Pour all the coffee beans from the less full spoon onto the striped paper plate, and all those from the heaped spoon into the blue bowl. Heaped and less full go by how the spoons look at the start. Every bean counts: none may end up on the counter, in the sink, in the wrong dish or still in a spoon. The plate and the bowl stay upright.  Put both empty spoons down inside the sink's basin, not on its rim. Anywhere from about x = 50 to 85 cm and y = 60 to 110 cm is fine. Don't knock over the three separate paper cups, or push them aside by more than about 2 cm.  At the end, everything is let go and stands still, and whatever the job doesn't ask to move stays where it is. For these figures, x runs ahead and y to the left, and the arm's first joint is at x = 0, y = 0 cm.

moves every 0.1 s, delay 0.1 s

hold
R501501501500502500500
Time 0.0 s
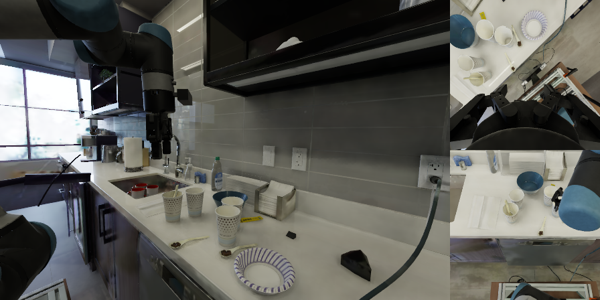C506 R459519364503600502508502400085

R502503502500504500500
R503504503500506500500
R504506504500508501500
R505508505500510501500
R506511506500512501500
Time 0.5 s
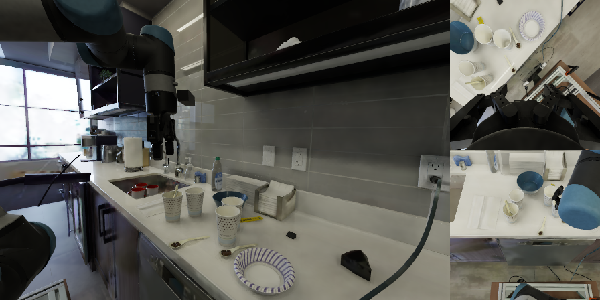C506 R461520365503600502500502400085

R507512506500514501500
R507513507500516501500
R508514508500517501500
R508516509500518501500
R508518509500520502500
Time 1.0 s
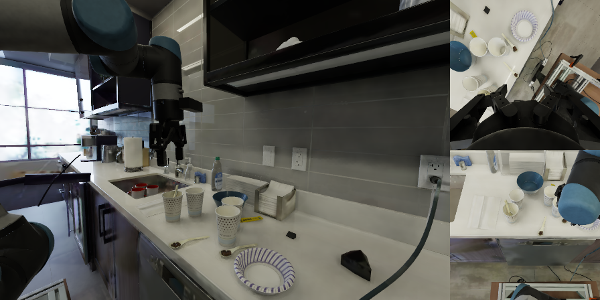C506 R464524368503600502476503403085

R508519510501521502500
R508519511501523501500
R509520511500523501500
R508521511500525501500
R508522511500525502500
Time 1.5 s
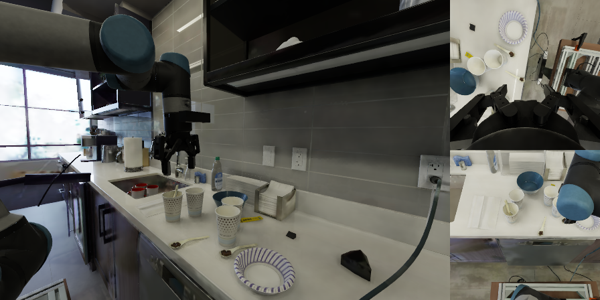C506 R469532373503600502444503418085

R507523512500526502500
R507524512500526502500
R506525512500527501500
R506525512500527501500
R506525513500527502500
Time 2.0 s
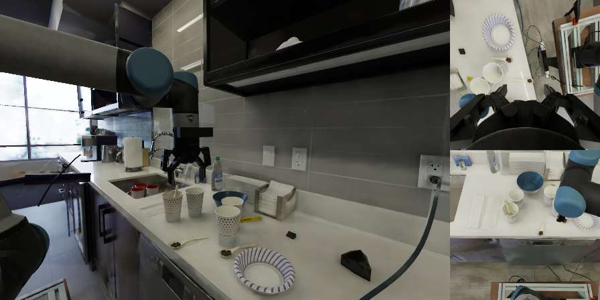C506 R473541378502600502415503448085

R505526512500528502500
R504526512500528501500
R503526511500528501500
R503526511500527501500
R502526511500527502500
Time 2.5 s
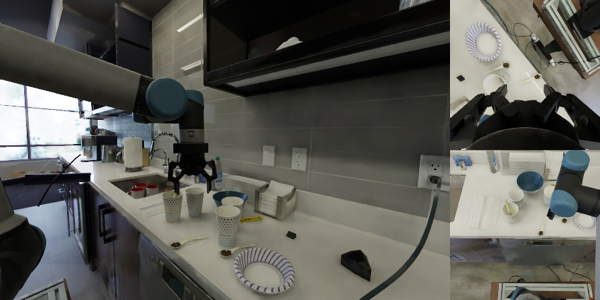C506 R476552384502600501401502490085

R501526511500527502500
R500526510500526502500
R499526510499526501500
R499525509499525501500
R499524509499524501500
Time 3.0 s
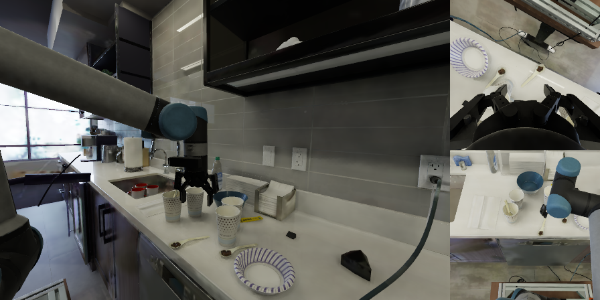C506 R477562389501600501405501532085

R498523508500523501500
R497522508500522501500
R497521506500521501500
R497520506499520501500
R497519505499518501500
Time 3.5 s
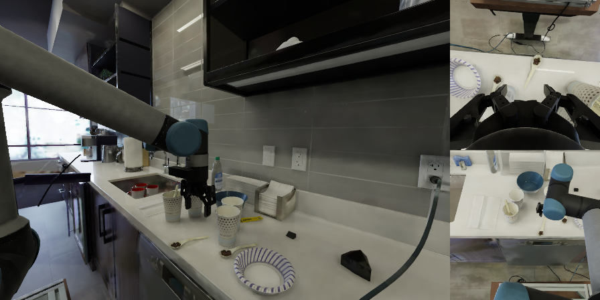C506 R477571393501600501422500563085

R496518505499517501500
R496517504500515501500
R496515504500514501500
R497513503500511501500
R497512502499509501500
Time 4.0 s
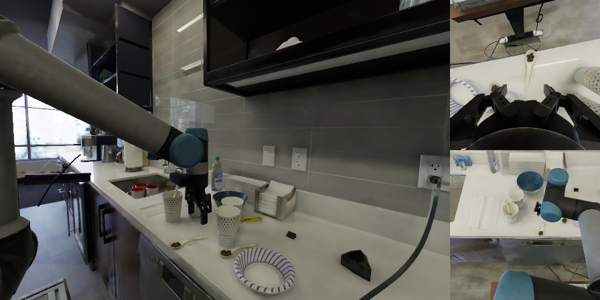C506 R477577395501600501441500581085

R496510502499507501500
R496508501499506501500
R497506500500504501500
R497505499
R497504499
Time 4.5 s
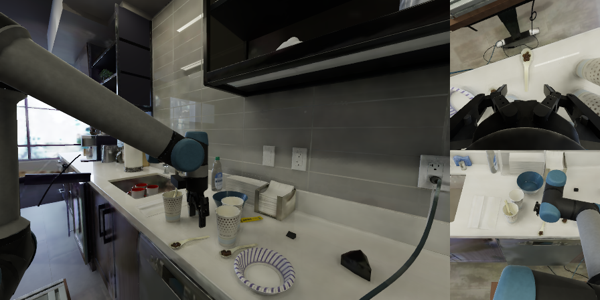C506 R477580396500600500449500586085

R498503499
R498503499
R498503499
R499502500
R499501500
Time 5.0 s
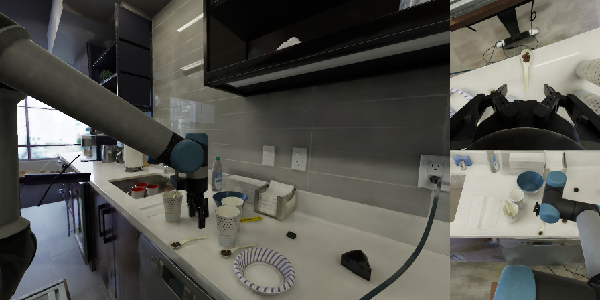C506 R476580396500600500449500586085

hold
hold
hold
hold
R498503499500500500460
R497506499500500500460
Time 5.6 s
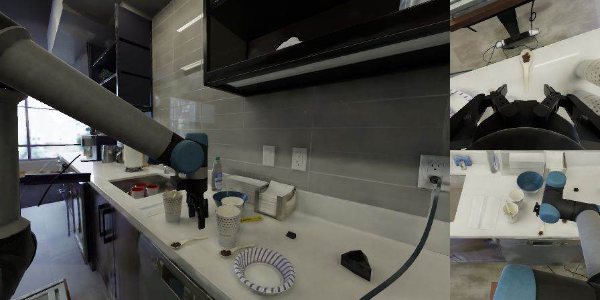C506 R476581396500600500449500586084

R495510498500500500460
R494510498500500500460
R495509498500500500469
R496508498500500500481
R496508498500500500495
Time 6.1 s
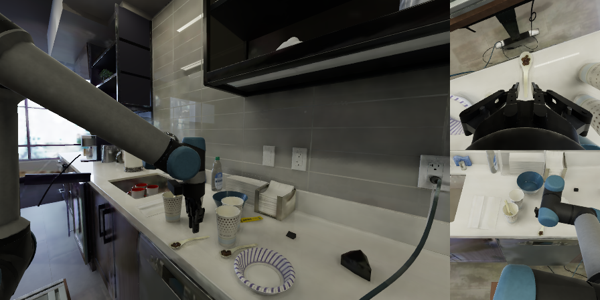C506 R474584395500600500449500586027

R495509498
R496507499
R497506499
R498506499
R498507499
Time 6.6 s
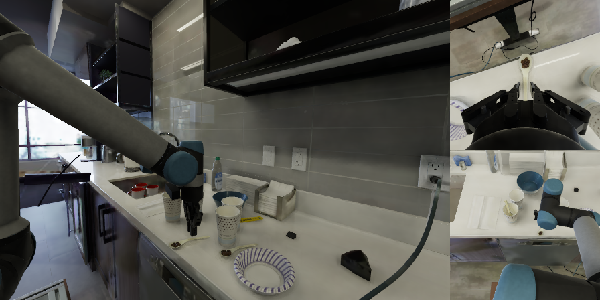C506 R472587394500600500449500586024

R497507499
R497506499
R498504499
R499504500
R499505500
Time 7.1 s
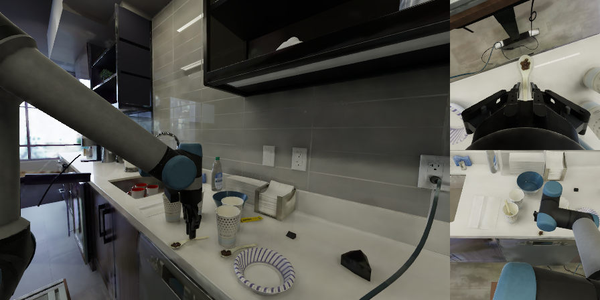C506 R472589394500600500449500586024

R499505500
R500505499
R500504499
R499504499
R499504500
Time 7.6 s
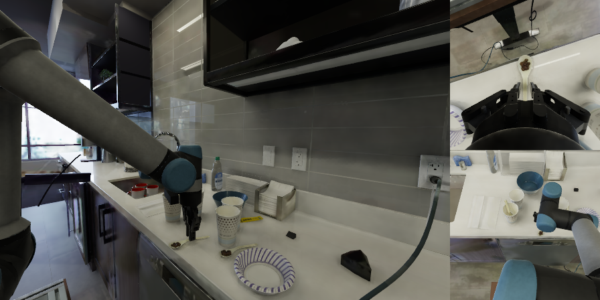C506 R471591394500600500449500586024

R500503500
R500503500
R500503499
R500504499
R500504499
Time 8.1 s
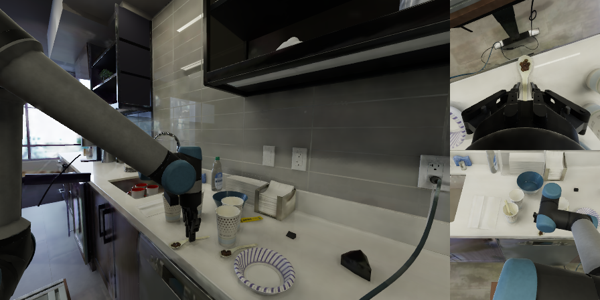C506 R471592394500600500449500586024

R500504500
R500504500
R500504499
R500503499
hold
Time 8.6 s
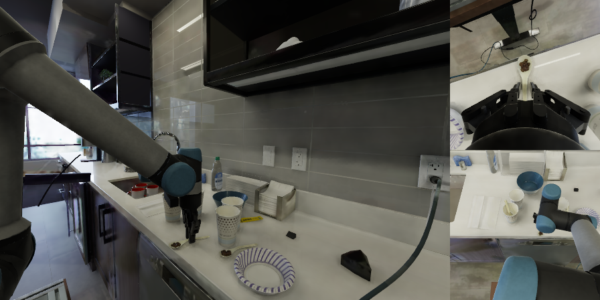C506 R471593394500600500449500586024

hold
hold
hold
R501500500500501500476
R501500500500500500476
R501500500500500500477
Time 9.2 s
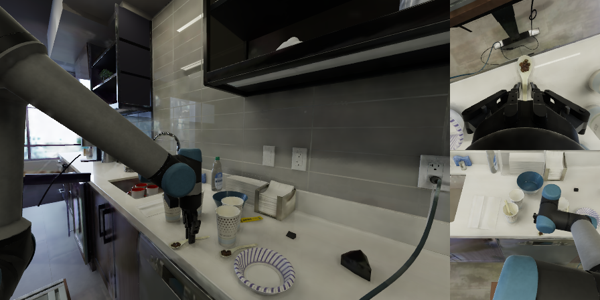C506 R471593394500600500450500586017

R500500500500500500490
R500500499500501500490
R500500499500500500490
hold
hold
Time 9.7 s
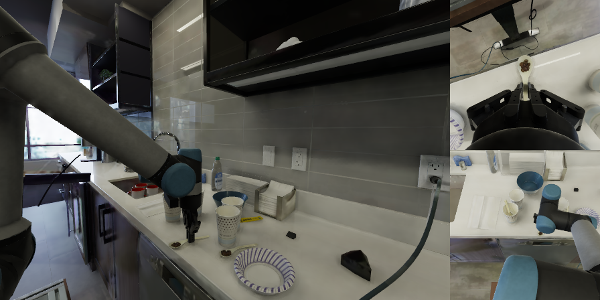C506 R471593394500600500449500586010

hold
hold
R500496499
R500492499
R501486494
R502482489
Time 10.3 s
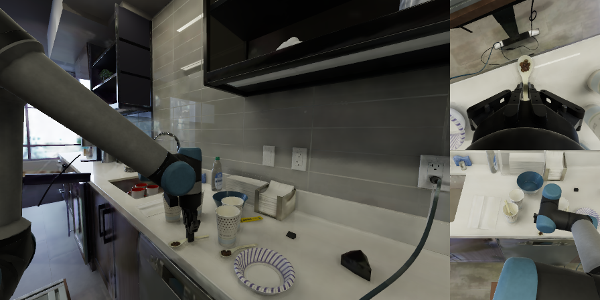C506 R471592394500600500449500586010

R503478479
R503477472
R504475465
R504474463
R505472462
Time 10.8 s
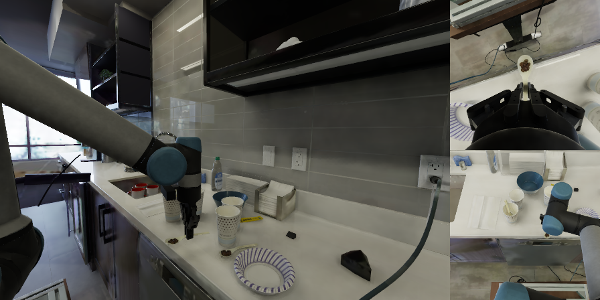C506 R472582382500600500449500586010

R506472462
R512471467
R516470473
R524469482
R528469488
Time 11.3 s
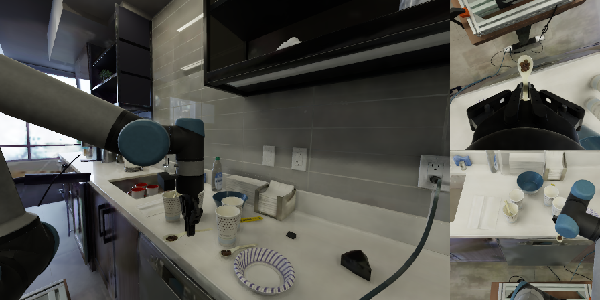C506 R477570367499600500450500586010

R534469497
R536470502
R539472507
R539473508
R534477508
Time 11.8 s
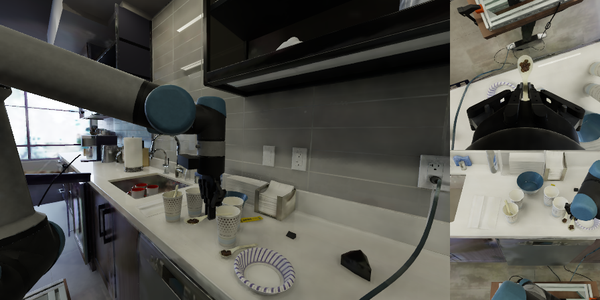C506 R492557367500600500449500586010

R529479507
R520486504
R515489503
R507495501
R504497501
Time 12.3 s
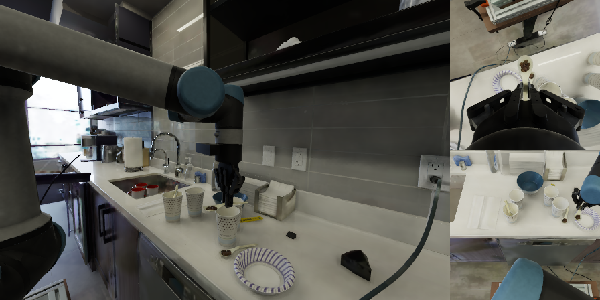C506 R503550369500600500449500586010

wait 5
R503502500
R505504499
R508507499
R510509498500500499490
R511510498
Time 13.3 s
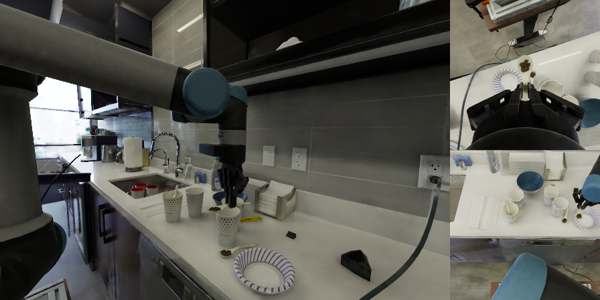C506 R505551369500600500449500586010

R511511498501500498490
R511511498
R511512498
R511511498
R511511498501500499490
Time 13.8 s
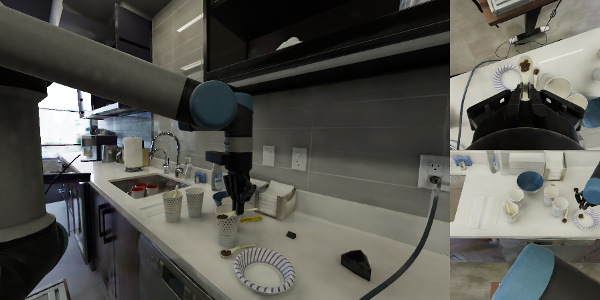C506 R510556368502600501449500586010

R511511498
R511511498
R511511499
R511511499501500499490
R511511499
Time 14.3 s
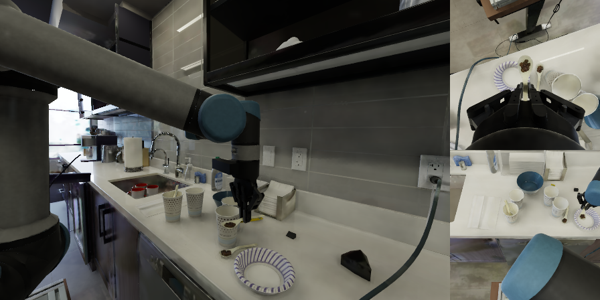C506 R515561367502600502449500586010

R511511498
R511511498500500499490
R511510498
R511510498501500498490
R511511498
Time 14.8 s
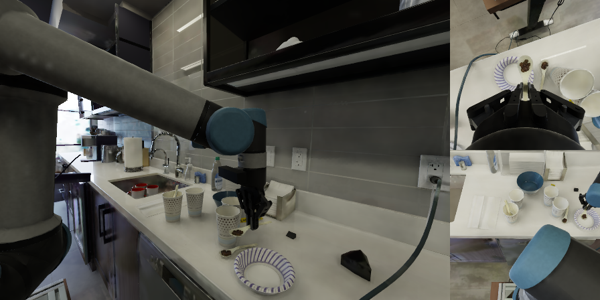C506 R520565366504600502449500586010

R511511498
R511512499
R511511499501500499490
R512510499
R511510498
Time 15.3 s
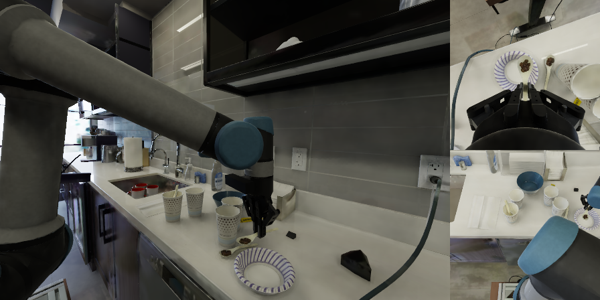C506 R525570366505600504449500586010

R511511498500500499490
R511511498
R512511498501500498490
R511511498
R511510499
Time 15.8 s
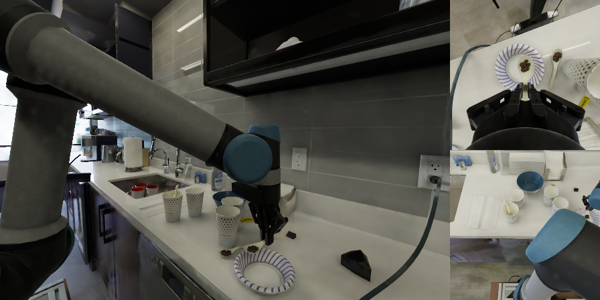C506 R530575365507600504449500586010

R510511499501500498490
R511510499502500497490
R507507499
R506507499503500496490
R506508500504500494490
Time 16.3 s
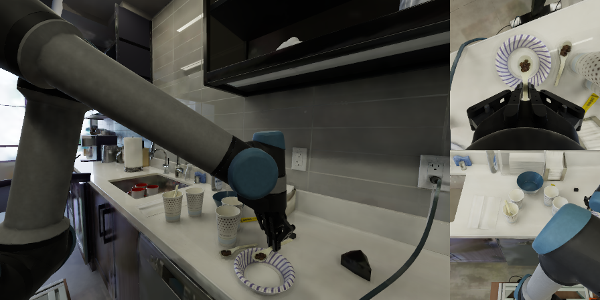C506 R535579364511599506449500586010

R506507500504500493490
R504504501505500490490
R502503501508500487490
R501501501510500483490
R501499501510500483490
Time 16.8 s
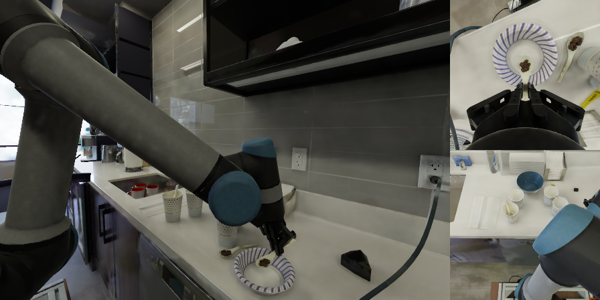C506 R537581364526595515449500586010

R499497500510500483490
R499496500510500483490
R498494499509500484490
R497495499508500485490
R497495499507500488490
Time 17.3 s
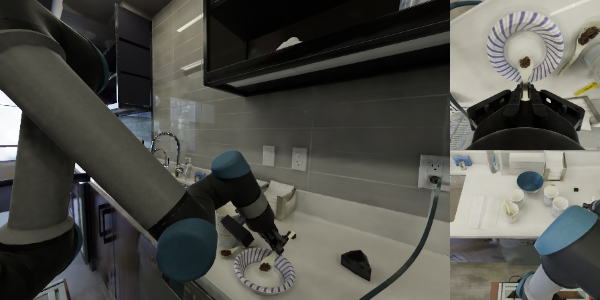C506 R537580364550582529449500586010

R497496499507500489490
R497496499507500490490
R496496499506500490490
R496496499506500490490
R496496499506500490490
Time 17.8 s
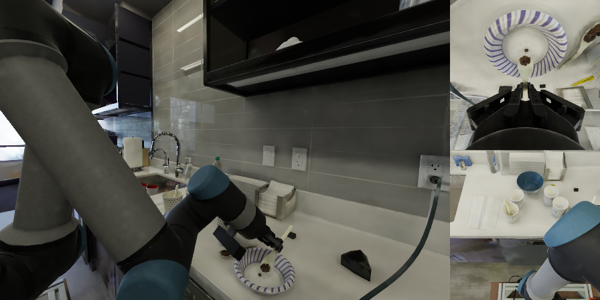C506 R537578364563568537449500586010

R495496498507500490490
R495495499507500489490
R495495498507500488490
R495495498507500488490
R495497498506500491490
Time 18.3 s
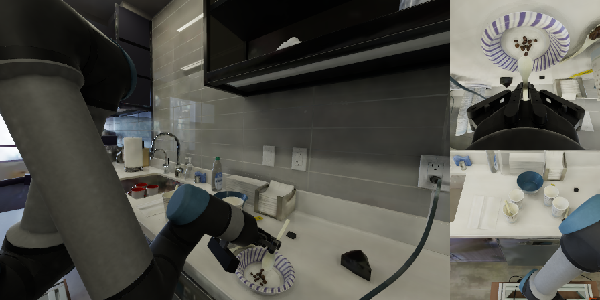C506 R535575363574552543449501586010

R496498499505500494490
R497499500502500497490
R498500500
hold
hold
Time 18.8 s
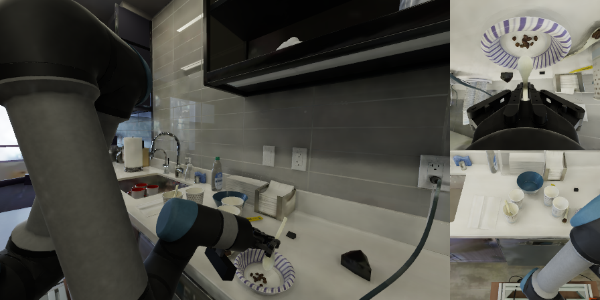C506 R534574362578544545450500586010

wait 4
R499490500498499502490
R498480499497498504490
R487466492493496509490
R476461485490495512490
R464458477487494513490
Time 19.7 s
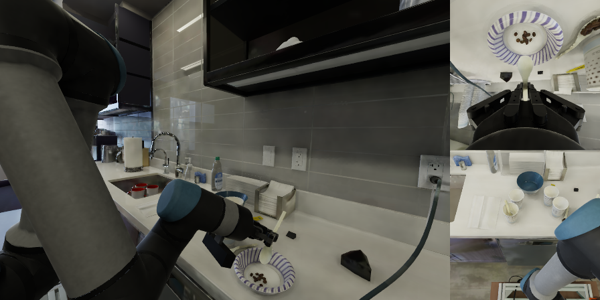C506 R531567361572553545447501585010

R460461474487494513490
R467469477490495510490
R475475483493496508490
R489487491496498504490
R496493496
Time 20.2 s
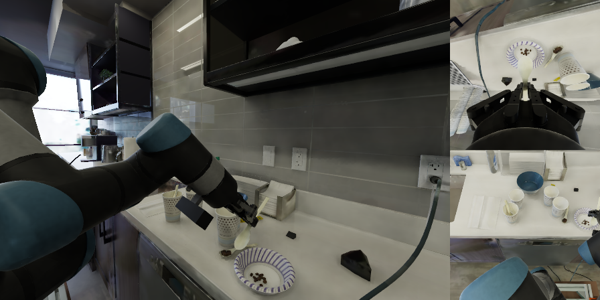C506 R516553352558571541440503580010

R502498499
R501498499
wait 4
R501499502
R504498507501500501490
R508495515501499503490
R512493525502498505490
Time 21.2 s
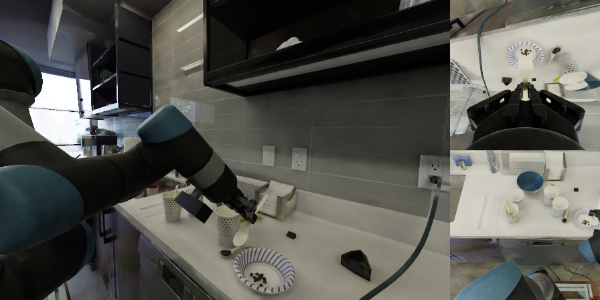C506 R517552352556572540439503579010

R515491536502497507490
R517491546502496509490
R517490557501496511490
R516491568500496512490
R513493581500496513490
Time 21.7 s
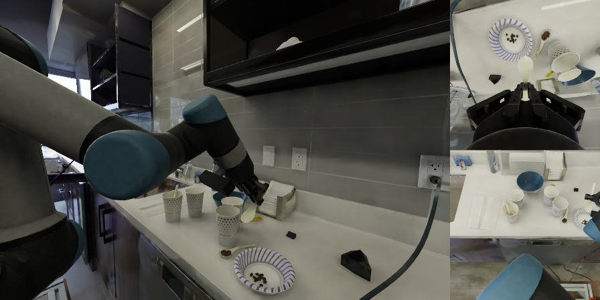C506 R524547372545578545436493576010

R507496592499495513490
R499499602498495513490
R489502612496495513490
R477506620494495513490
R463511626493495512490
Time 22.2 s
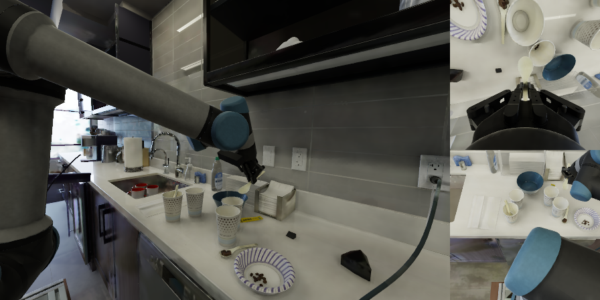C506 R525545416525586544433482572010

R448515630492495511490
R431520629491496510490
R416524625490496508490
R401527618490496506490
R433519573494497503490
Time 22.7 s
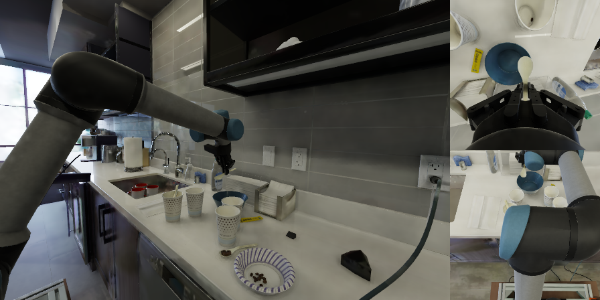C506 R496552474508594533431481570010

R425521566493497503490
R409525567492497502490
R420522559494497501490
R417523549494497500490
R404527547493497500490
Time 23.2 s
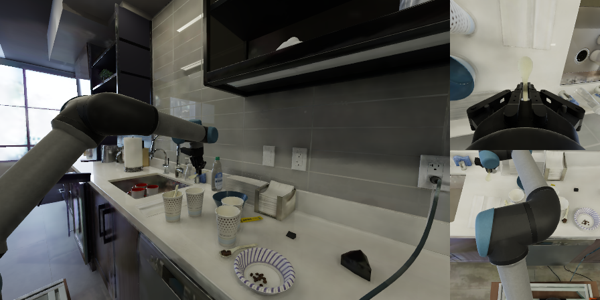C506 R460561505504597524428486568010

R369534556492496499490
R374535541493497498490
R383532530494497498490
R394530520494497498490
R409526512495497498490
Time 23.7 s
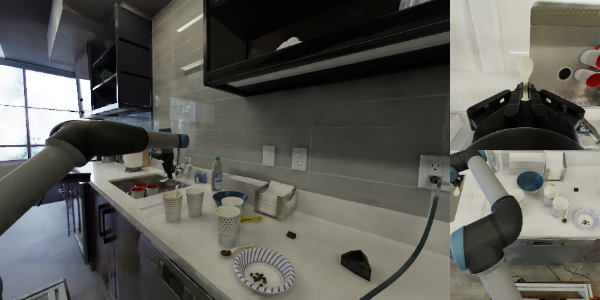C506 R408574524505599514424495565010

R426522506496498497490
R446518502498499498490
R467513500
R485507499
R495505500
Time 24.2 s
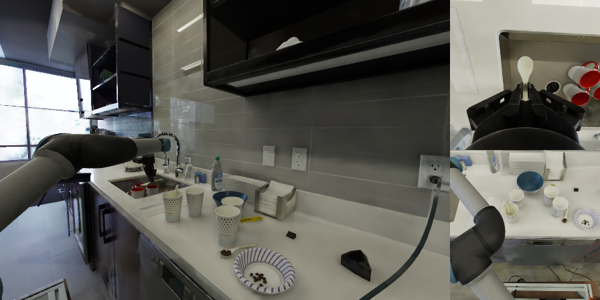C506 R381581526508599510423499563010

R498504500
R498504500
R498503499
R499503499
R499503499
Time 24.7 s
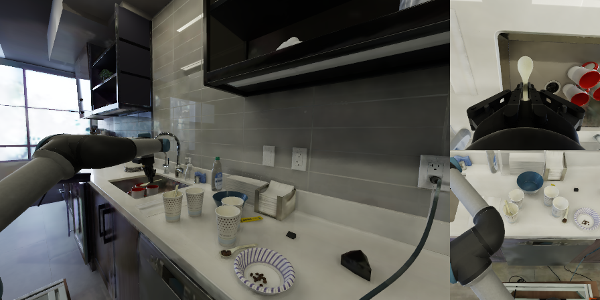C506 R381581526508599510423499563010

hold
hold
hold
hold
R501530503499499500490
R502595506497499502490
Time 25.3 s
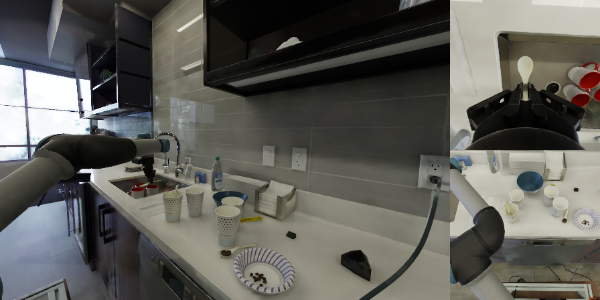C506 R380583526508599510423500563010

R503652502496500503490
R503614498497500502490
R503577493498500501490
R502529497
R502521498
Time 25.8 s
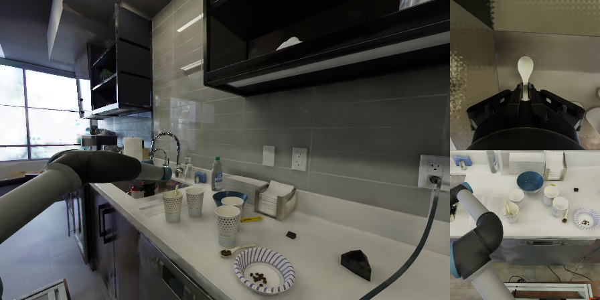C506 R381627526505600506422500563010

R502499501
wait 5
R500503500
R500506500499500501490
R500509500498500502490
R500511500
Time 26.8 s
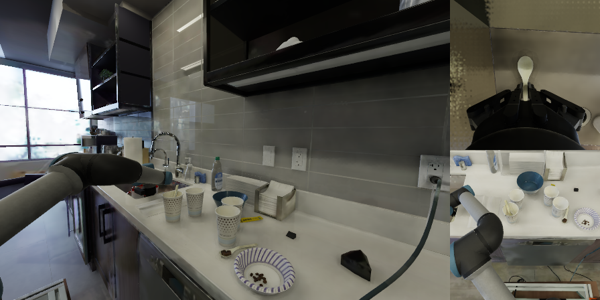C506 R381630526504600505422500563010

R500511500
R500510500499500501490
R500505500499500501514
R500502500499500501514
R500500500500500500514
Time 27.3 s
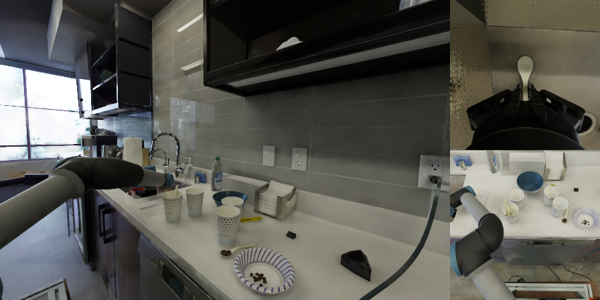C506 R381634526502600503422500563015

R500500500500500500505
hold
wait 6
R500487501
R500474501
R500453501501500499500
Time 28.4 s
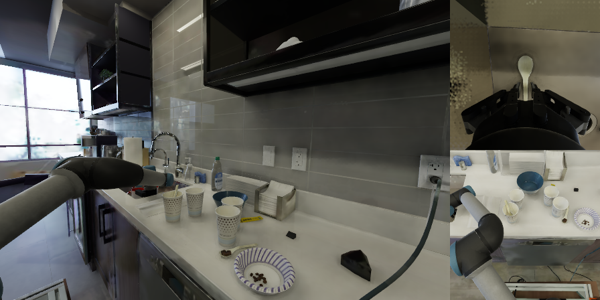C506 R381632526502600502422500563024

R500440500
R500431501502500498500
R499431500
R501431499501501500500
R503431496500503502500
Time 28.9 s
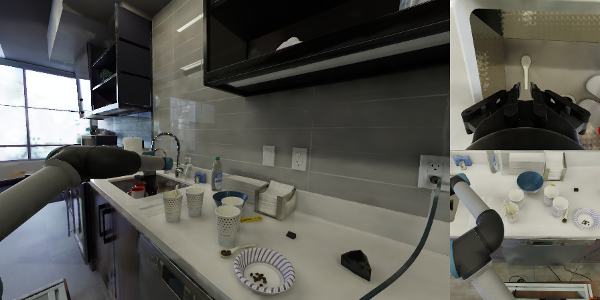C506 R382607526504600503422501563024

R510433489498506505500
R515434484496509507500
R516446483495509508500
R514457486496508507500
R508476492498504504500
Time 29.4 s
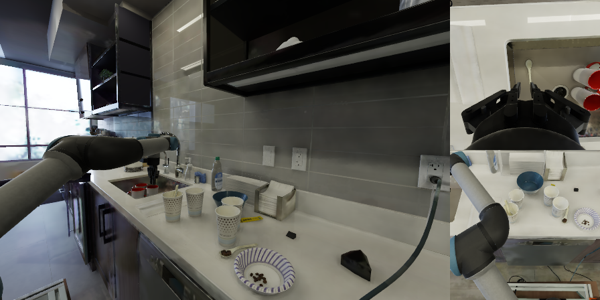C506 R386581520495600498429498571024

R504487496
R500495500
R500496500
R500495500
R500497500
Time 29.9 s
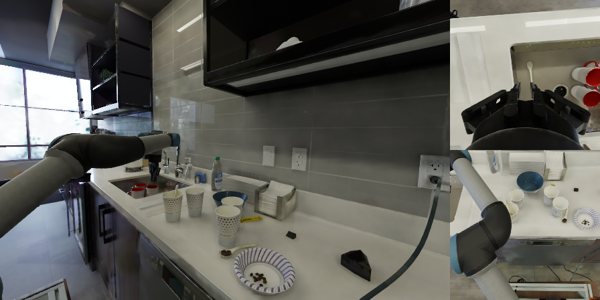C506 R388577519493600497431497573024

R500498500
hold
hold
hold
R510499498
R539497493498502500500
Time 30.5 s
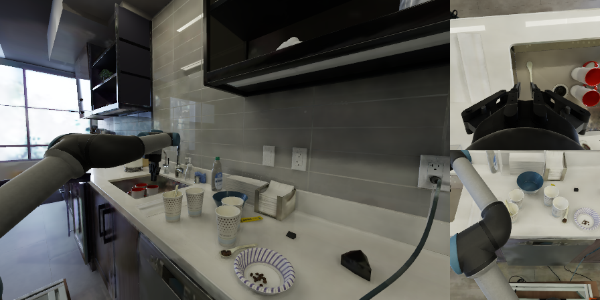C506 R388576519493600497431497573024

R581493484496503500500
R622488471495505500500
R652485452494506501500
R604489463496505501500
R612488448495505502500
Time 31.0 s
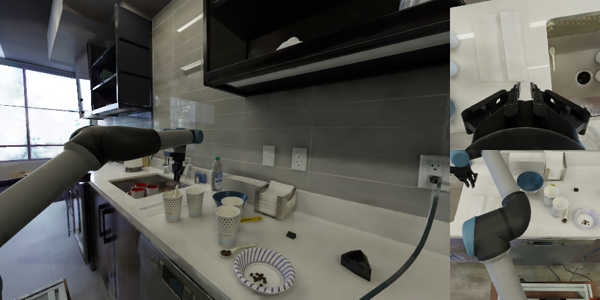C506 R433573507492599491436502577024

R630486425495506504500
R613488433496505503500
R607487419496505504500
R612486397495506506500
R598487408496506506500
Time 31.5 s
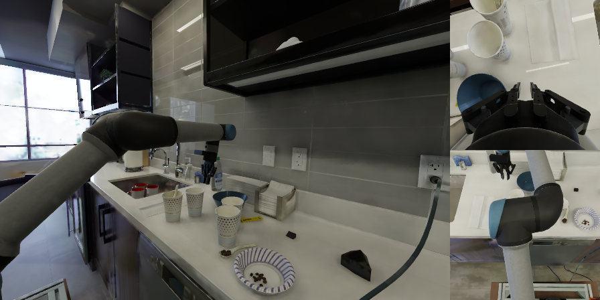C506 R482568476485598485442504581024

R582488404497506506500
R577488389498506507500
R566489403498505506500
R550490408499505506500
R541491406499505506500
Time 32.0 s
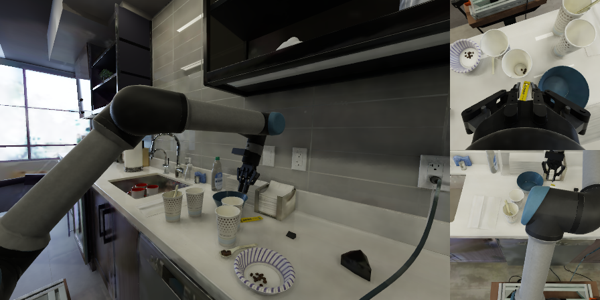C506 R519562430474595482450502586024

R545489384500507507500
R527492413500505506500
R514495446500503504500
R506498477
R501499494
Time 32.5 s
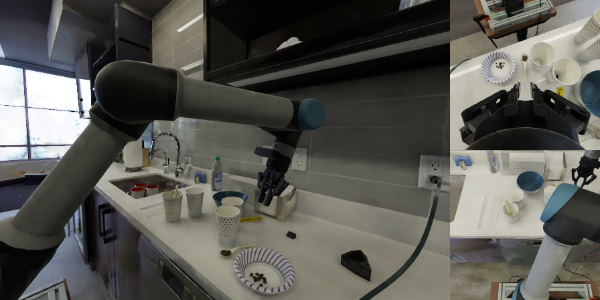C506 R533559393464592484456499590024

hold
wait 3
R498508499
R493528498500498500500
R485550496501497500500
R476564494501496500500
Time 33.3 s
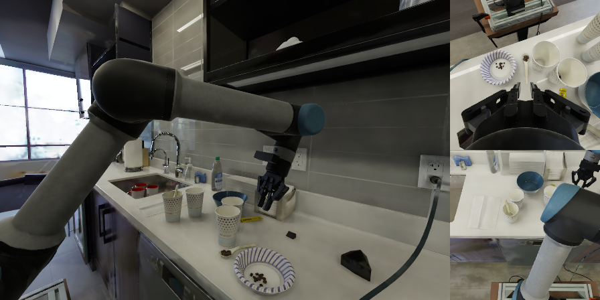C506 R532565392464592484455498589024

R473561492500497500500
R478543494500497499500
R489520498
R497504501
hold
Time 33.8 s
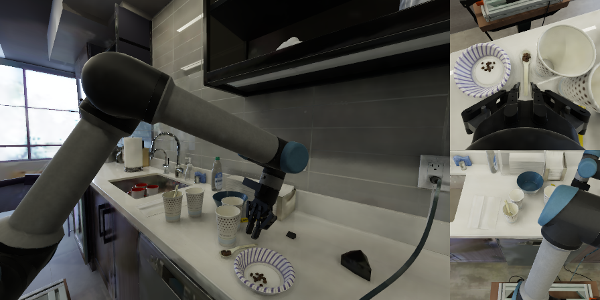C506 R523585389465592483452498588024

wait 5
R498502499
R496504498
R494506497
R494506497
R494506497
R496504497
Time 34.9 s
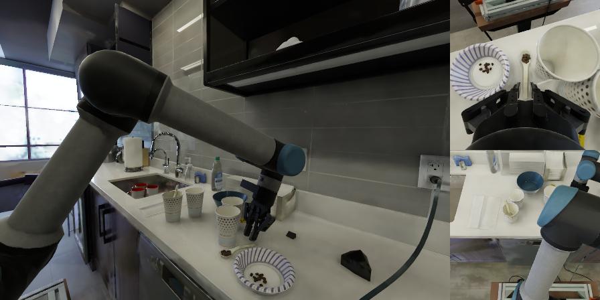C506 R521587389465592483451498587024

R496504497500501501500
R497505497
R496506497
R497505497
R497504497
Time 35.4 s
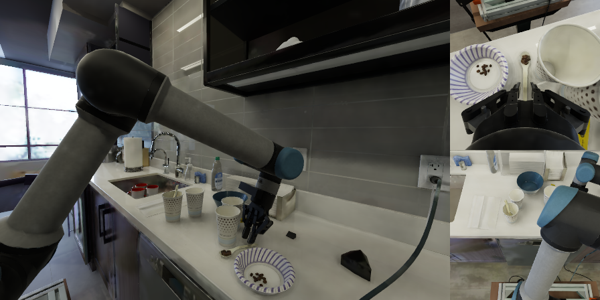C506 R520589388465592483452498588024

R498504498
R498504498
R499504498
R498504498
R499504498
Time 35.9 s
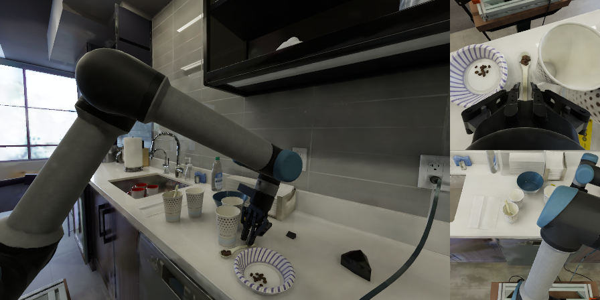C506 R519590388465592483452498588024

R498504498
R499504498
R499504498
R499503498
R499504498
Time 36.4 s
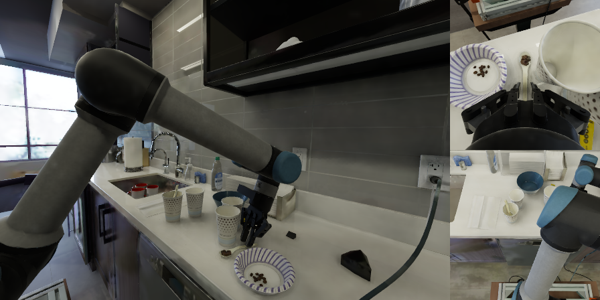C506 R519591388465592483452498588024

R498504498
R499504498
R498505498
R499505498
R499504498
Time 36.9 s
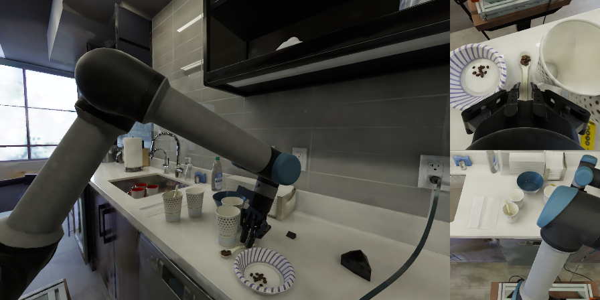C506 R518592387465592483452498588024

R499503498
R499503498
R500503498
hold
hold
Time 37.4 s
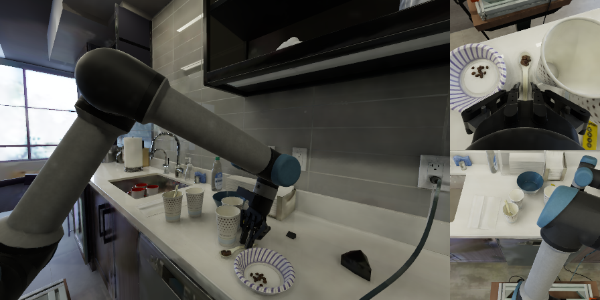C506 R518592387465592483452498588024

hold
hold
hold
R500501499
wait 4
R500500500500500500476
R500500500500500500476
R500500500500500500478
R500500500500500500490
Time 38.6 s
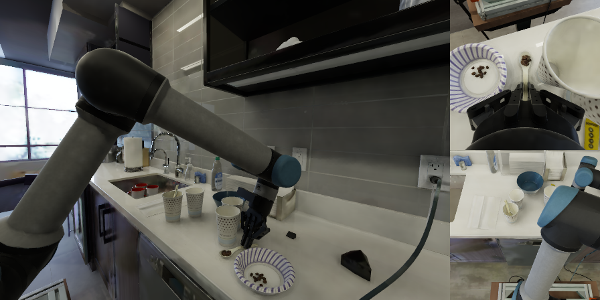C506 R518593387465592483452498588010

R500500500500500500490
R500500500500500500490
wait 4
R501497500
R502493500
R506484499500502500490
R510477498500503499490
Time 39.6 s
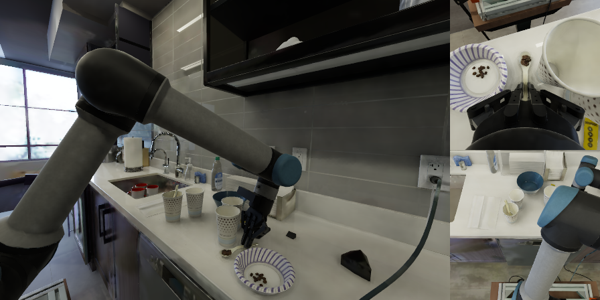C506 R518592387464592483452498588010

R518469497500507499490
R523465496500511499490
R527462494500515500490
R528463494500516500490
R526465497500516500490
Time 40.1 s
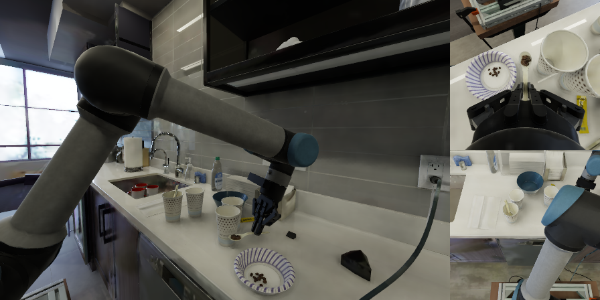C506 R527578385462592488466498594010

R523466501500516499490
R517468508500517500490
R513470514500517500490
R508473521500517500490
R504474525500517500490
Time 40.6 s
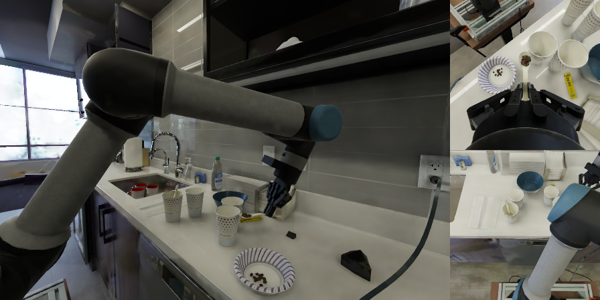C506 R536564387461592498492498600010

R499475531500517500490
R497476534500517500490
R495477536500517500490
R496477536500517500490
R495477536500517500490
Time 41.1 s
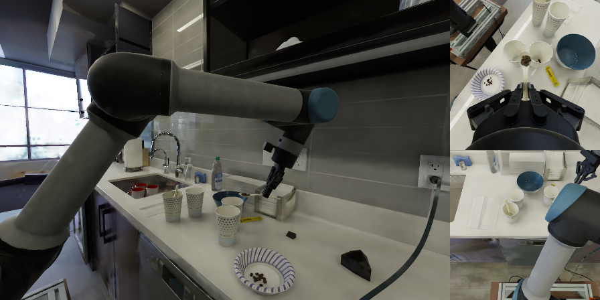C506 R536553401462592509519498598010

R495477536500516500490
R495477536500516500490
R495477536500516500490
R495477536500517500490
R495477536500517500490
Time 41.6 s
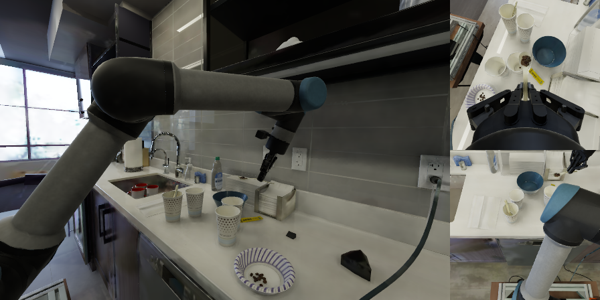C506 R534543416466592518544499590010

R496480532500515500490
R496482528500513500490
R497487521501509500490
R497490516501506500490
R498495508
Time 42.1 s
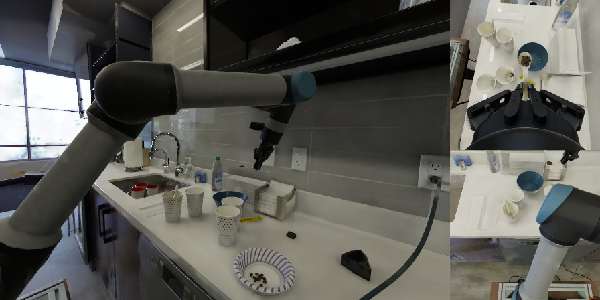C506 R533536428470592525562499578010

R499497505
R499499502
R499499502
R498498502
R499497502
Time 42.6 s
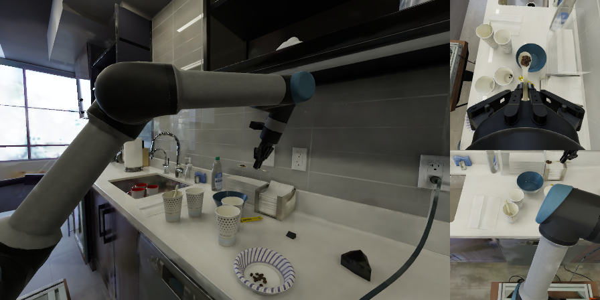C506 R533535430470592526563499578010

R499498501
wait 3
R498502502
R498504503
R497508505499500499490
R496510506
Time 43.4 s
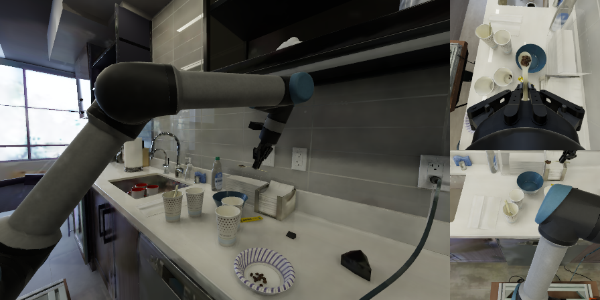C506 R532536431470592526563498578010

R495512508
R495511507499500499490
R495511507
R495512507
R496512507
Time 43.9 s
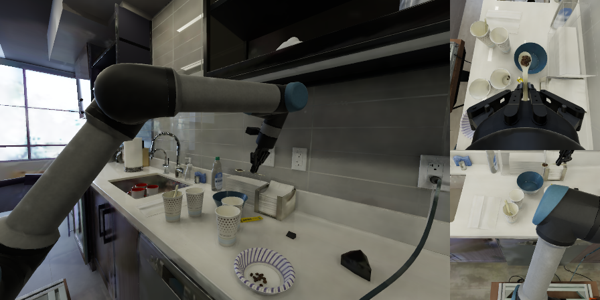C506 R530541434472593524563499578010

R496512507499500499490
R496512507
R495513508499500498490
R495514507
R495515507
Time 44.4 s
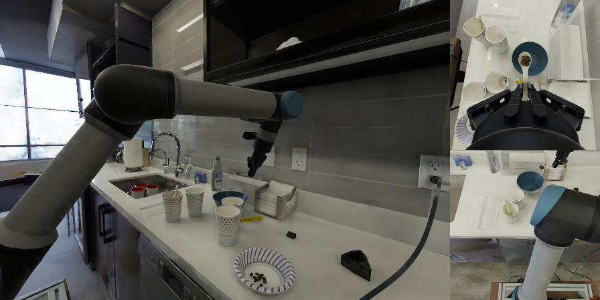C506 R528546437473593524563498578010

R496512507
R496512507499500499490
R496514507
R496515507
R496515508
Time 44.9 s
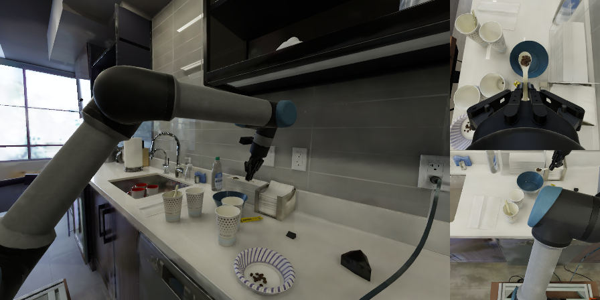C506 R526551440475594523563498578010

R495515508499500499490
R495515507
R495516507
R496515507
R496515508499500499490
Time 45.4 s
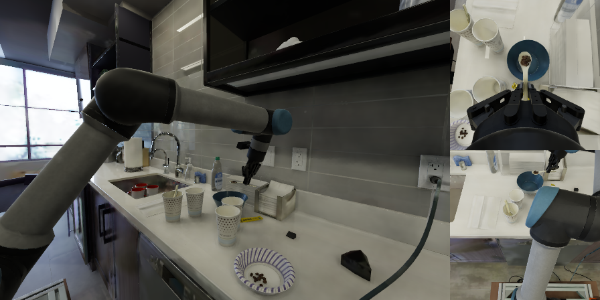C506 R524557444476594522563498578010

R496515507
R496515507
R496516507499500500490
R495516507
R495516507498500499490
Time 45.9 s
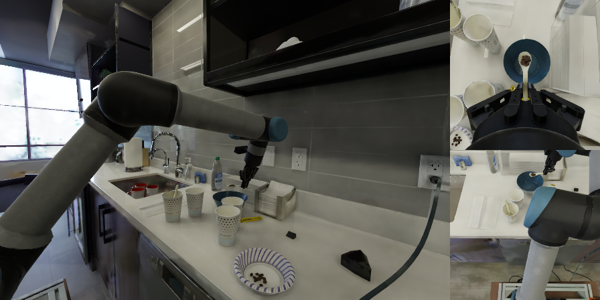C506 R522562447477595521563498578010

R495516507
R496516507497500498490
R496516507497500497490
R498512504498500498490
R498511503496500495490
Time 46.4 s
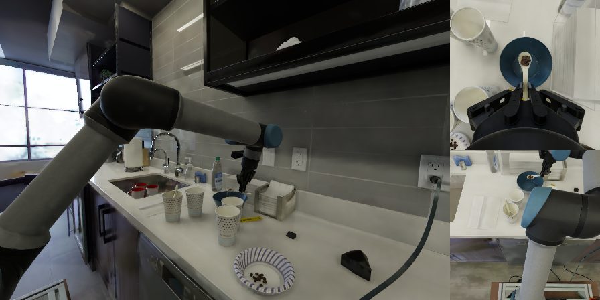C506 R520568450480596518563498578010

R498512502493500492490
R499512502489500487490
R500508500488500486490
R500506500487501485490
R499506500487501486490
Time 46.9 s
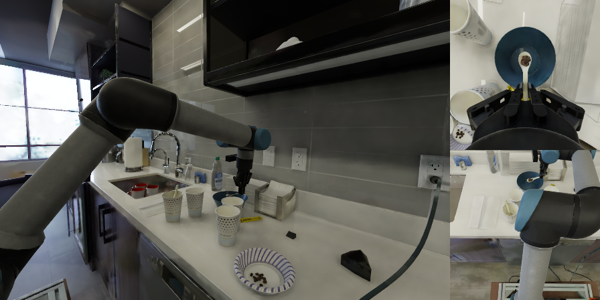C506 R520571451496600506562498578010

R499505501488500486490
R499504501488500486490
R498502502489500486490
R498502502490500488490
R498501502492500490490
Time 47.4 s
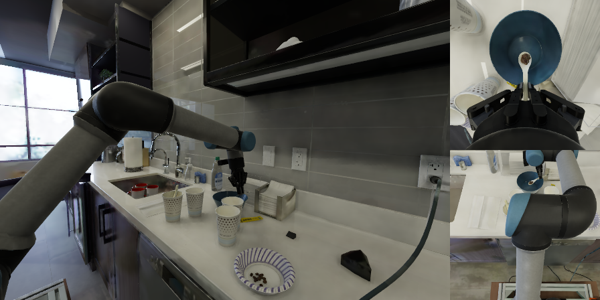C506 R519571452518597487562499578010

R498501502492500491490
R497499502493500491490
R497498503492500491490
R497498503493500491490
R498498503492500491490
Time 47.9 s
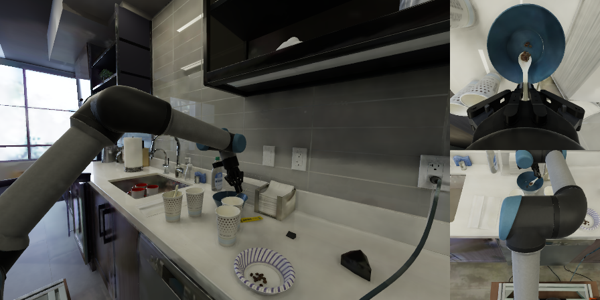C506 R518570453533591476562499578010

R497498503492500490490
R497497503491500490490
R496496503491500490490
R496496503491500490490
R497497503493500491490
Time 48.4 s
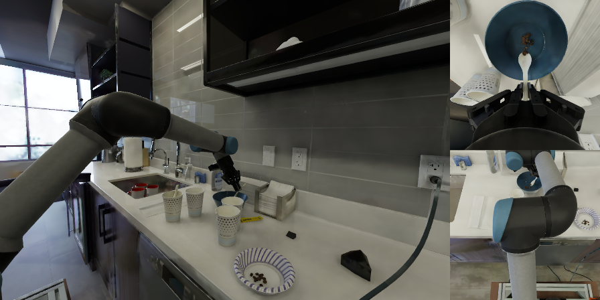C506 R516568454546581464562499579010

R498499503495500493490
R499500502498500497490
hold
hold
hold
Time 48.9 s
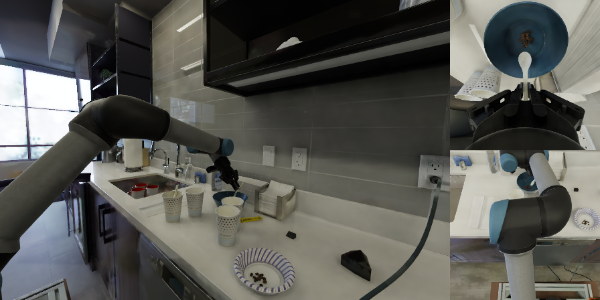C506 R515567455552576460562499579010

hold
R500491501501499503490
R499481501503499505490
R489468510506498510490
R479461518508497513490
R469457528510496516490
R465459532511495517490
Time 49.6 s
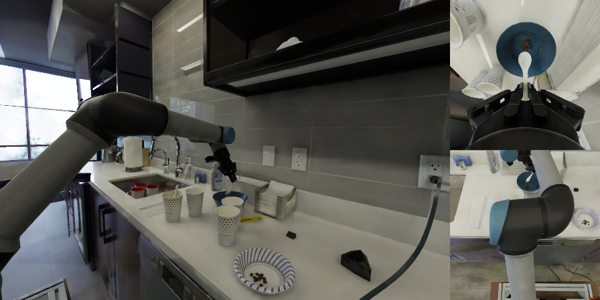C506 R510557460542585467559502581010

R470467528509496513490
R477476521507497510490
R489489509503499504490
R495496504
hold
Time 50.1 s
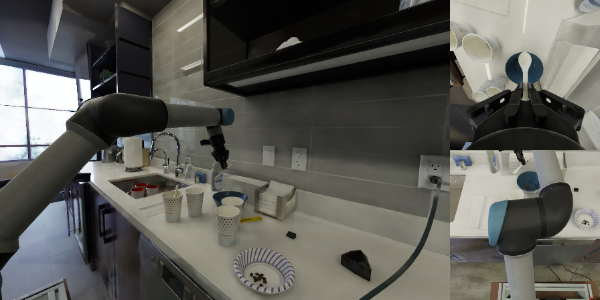C506 R500545469529594479555502583010

hold
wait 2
R489505512502499502490
R457519543507498506490
R408538583514496511490
R424531566511497509490
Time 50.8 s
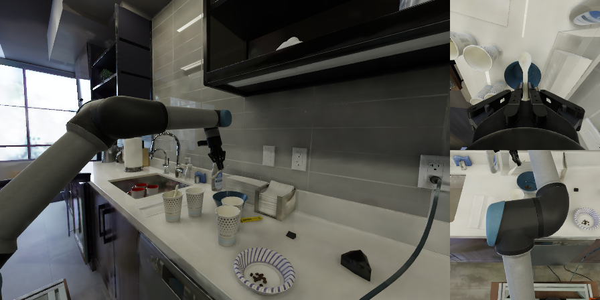C506 R490549478525596484554500584010

R394538578513496512490
R354545590515495518490
R370540578513495516490
R356538565511494519490
R333538556510493521490
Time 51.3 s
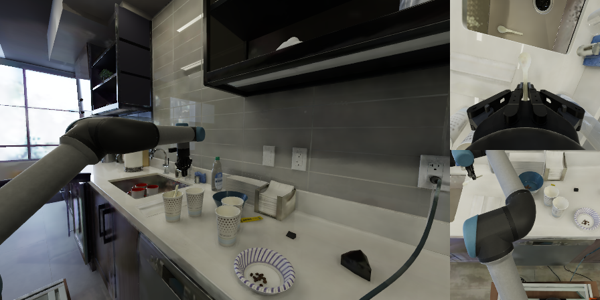C506 R436567514502600506549494587010

R353533547508495518490
R369526528505495516490
R384521517503495515490
R400518514503495513490
R447509505501498507490
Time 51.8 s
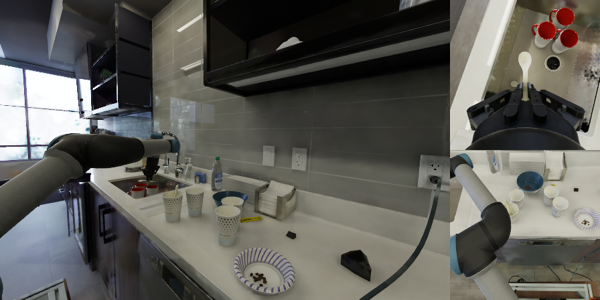C506 R372580531474595515542497591010

R483503502
R487503501
hold
hold
hold
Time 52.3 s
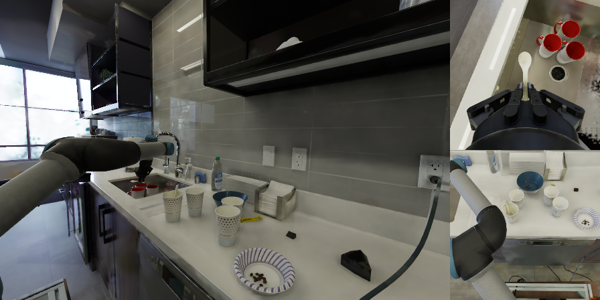C506 R363582531470594515541499591010

hold
R501528505
R500592510
R499649509499500499490
R499611503
R499576497
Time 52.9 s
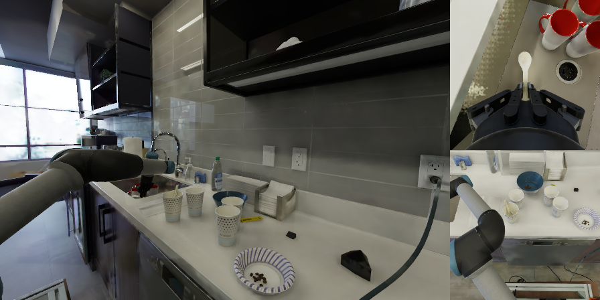C506 R363615534470594515541498591010

R500530497
R500523498
R500502499
R500502499
hold
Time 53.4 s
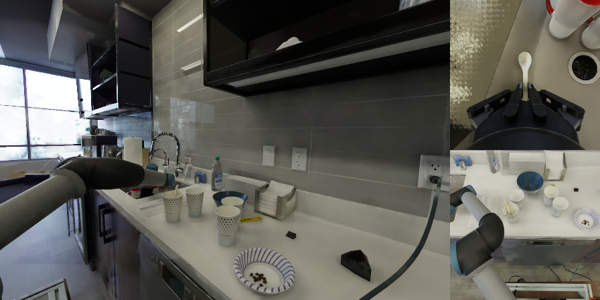C506 R363627534471594515541499591010

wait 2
R500504500
R500506500
R500510500501500501490
R500511500501500502490
R500511500
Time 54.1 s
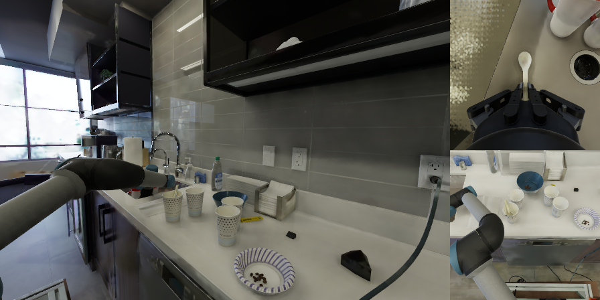C506 R362630534470594515541498591010

R501509500501500502490
R501506501501500501514
R502503501501500501514
R502499501500500500514
R502500500500500500506
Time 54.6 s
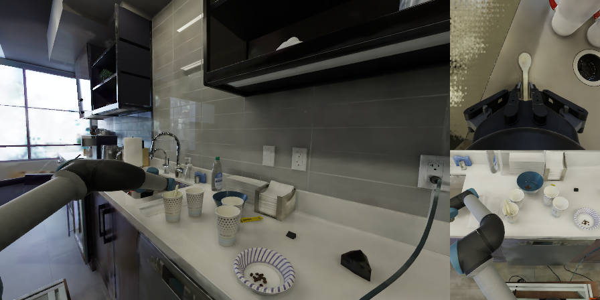C506 R362633534468593516541498591021

hold
hold
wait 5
R500486500
R500473499
R500452499
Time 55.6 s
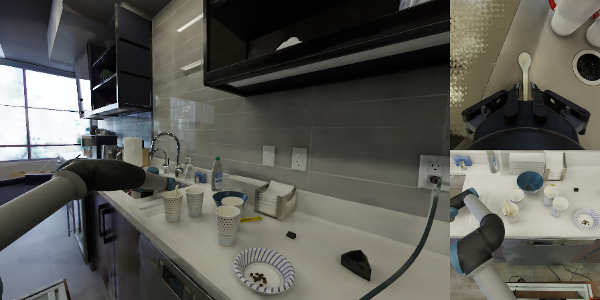C506 R362631534468593516541498591024

R500441499500500499500
R500432498
R500431497500500498500
R500431491499500498522
R501432486499500498522
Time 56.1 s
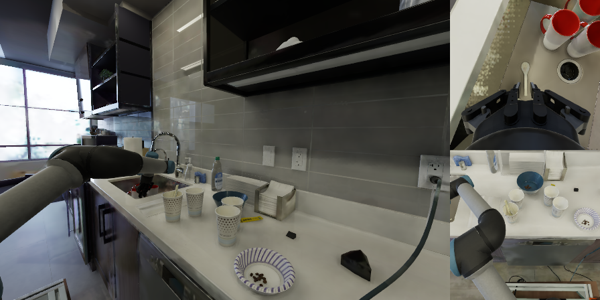C506 R363605532470594515541499591024

R501433480499500498540
R500435478499500497535
R501445480499500497538
R500456484500500498527
R499476491500500499515
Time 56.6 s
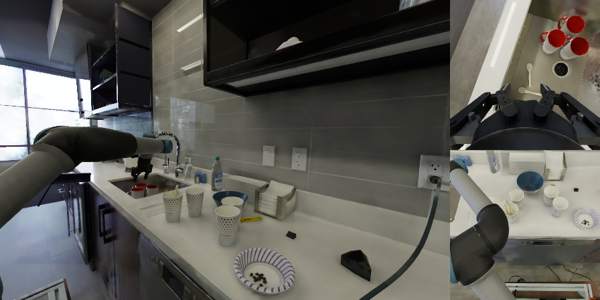C506 R364578524473595513541499591076

R498489496
R498498499
R497499499
R497499499
R498499499
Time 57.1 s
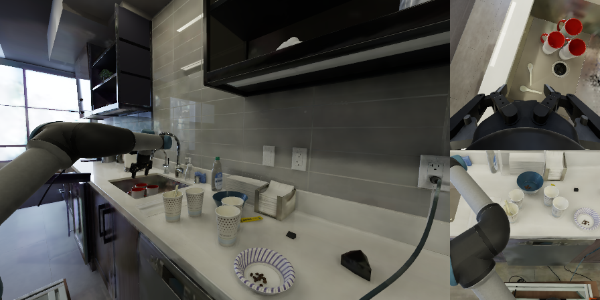C506 R364574523474596513541499591085

hold
hold
hold
hold
hold
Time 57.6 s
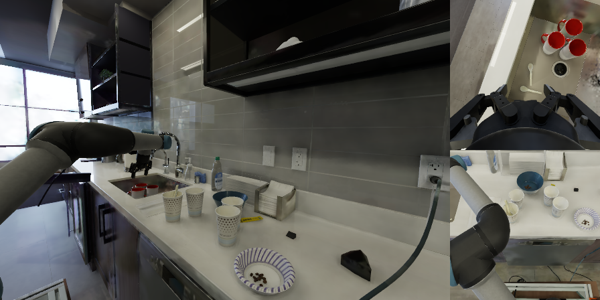C506 R364574522474596513541499591085

hold
hold
hold
hold
hold
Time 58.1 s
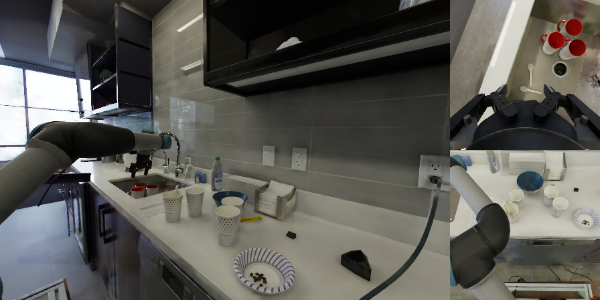C506 R364574522474596513541499591085

hold
hold
hold
hold
hold
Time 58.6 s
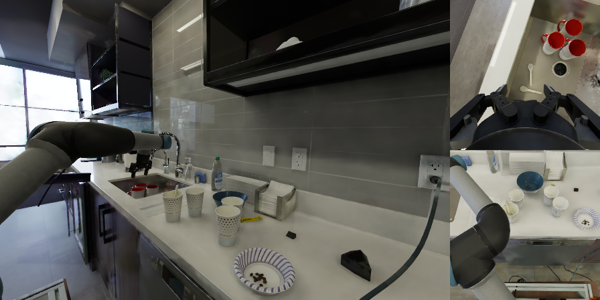C506 R364574522474596513541499591085

done
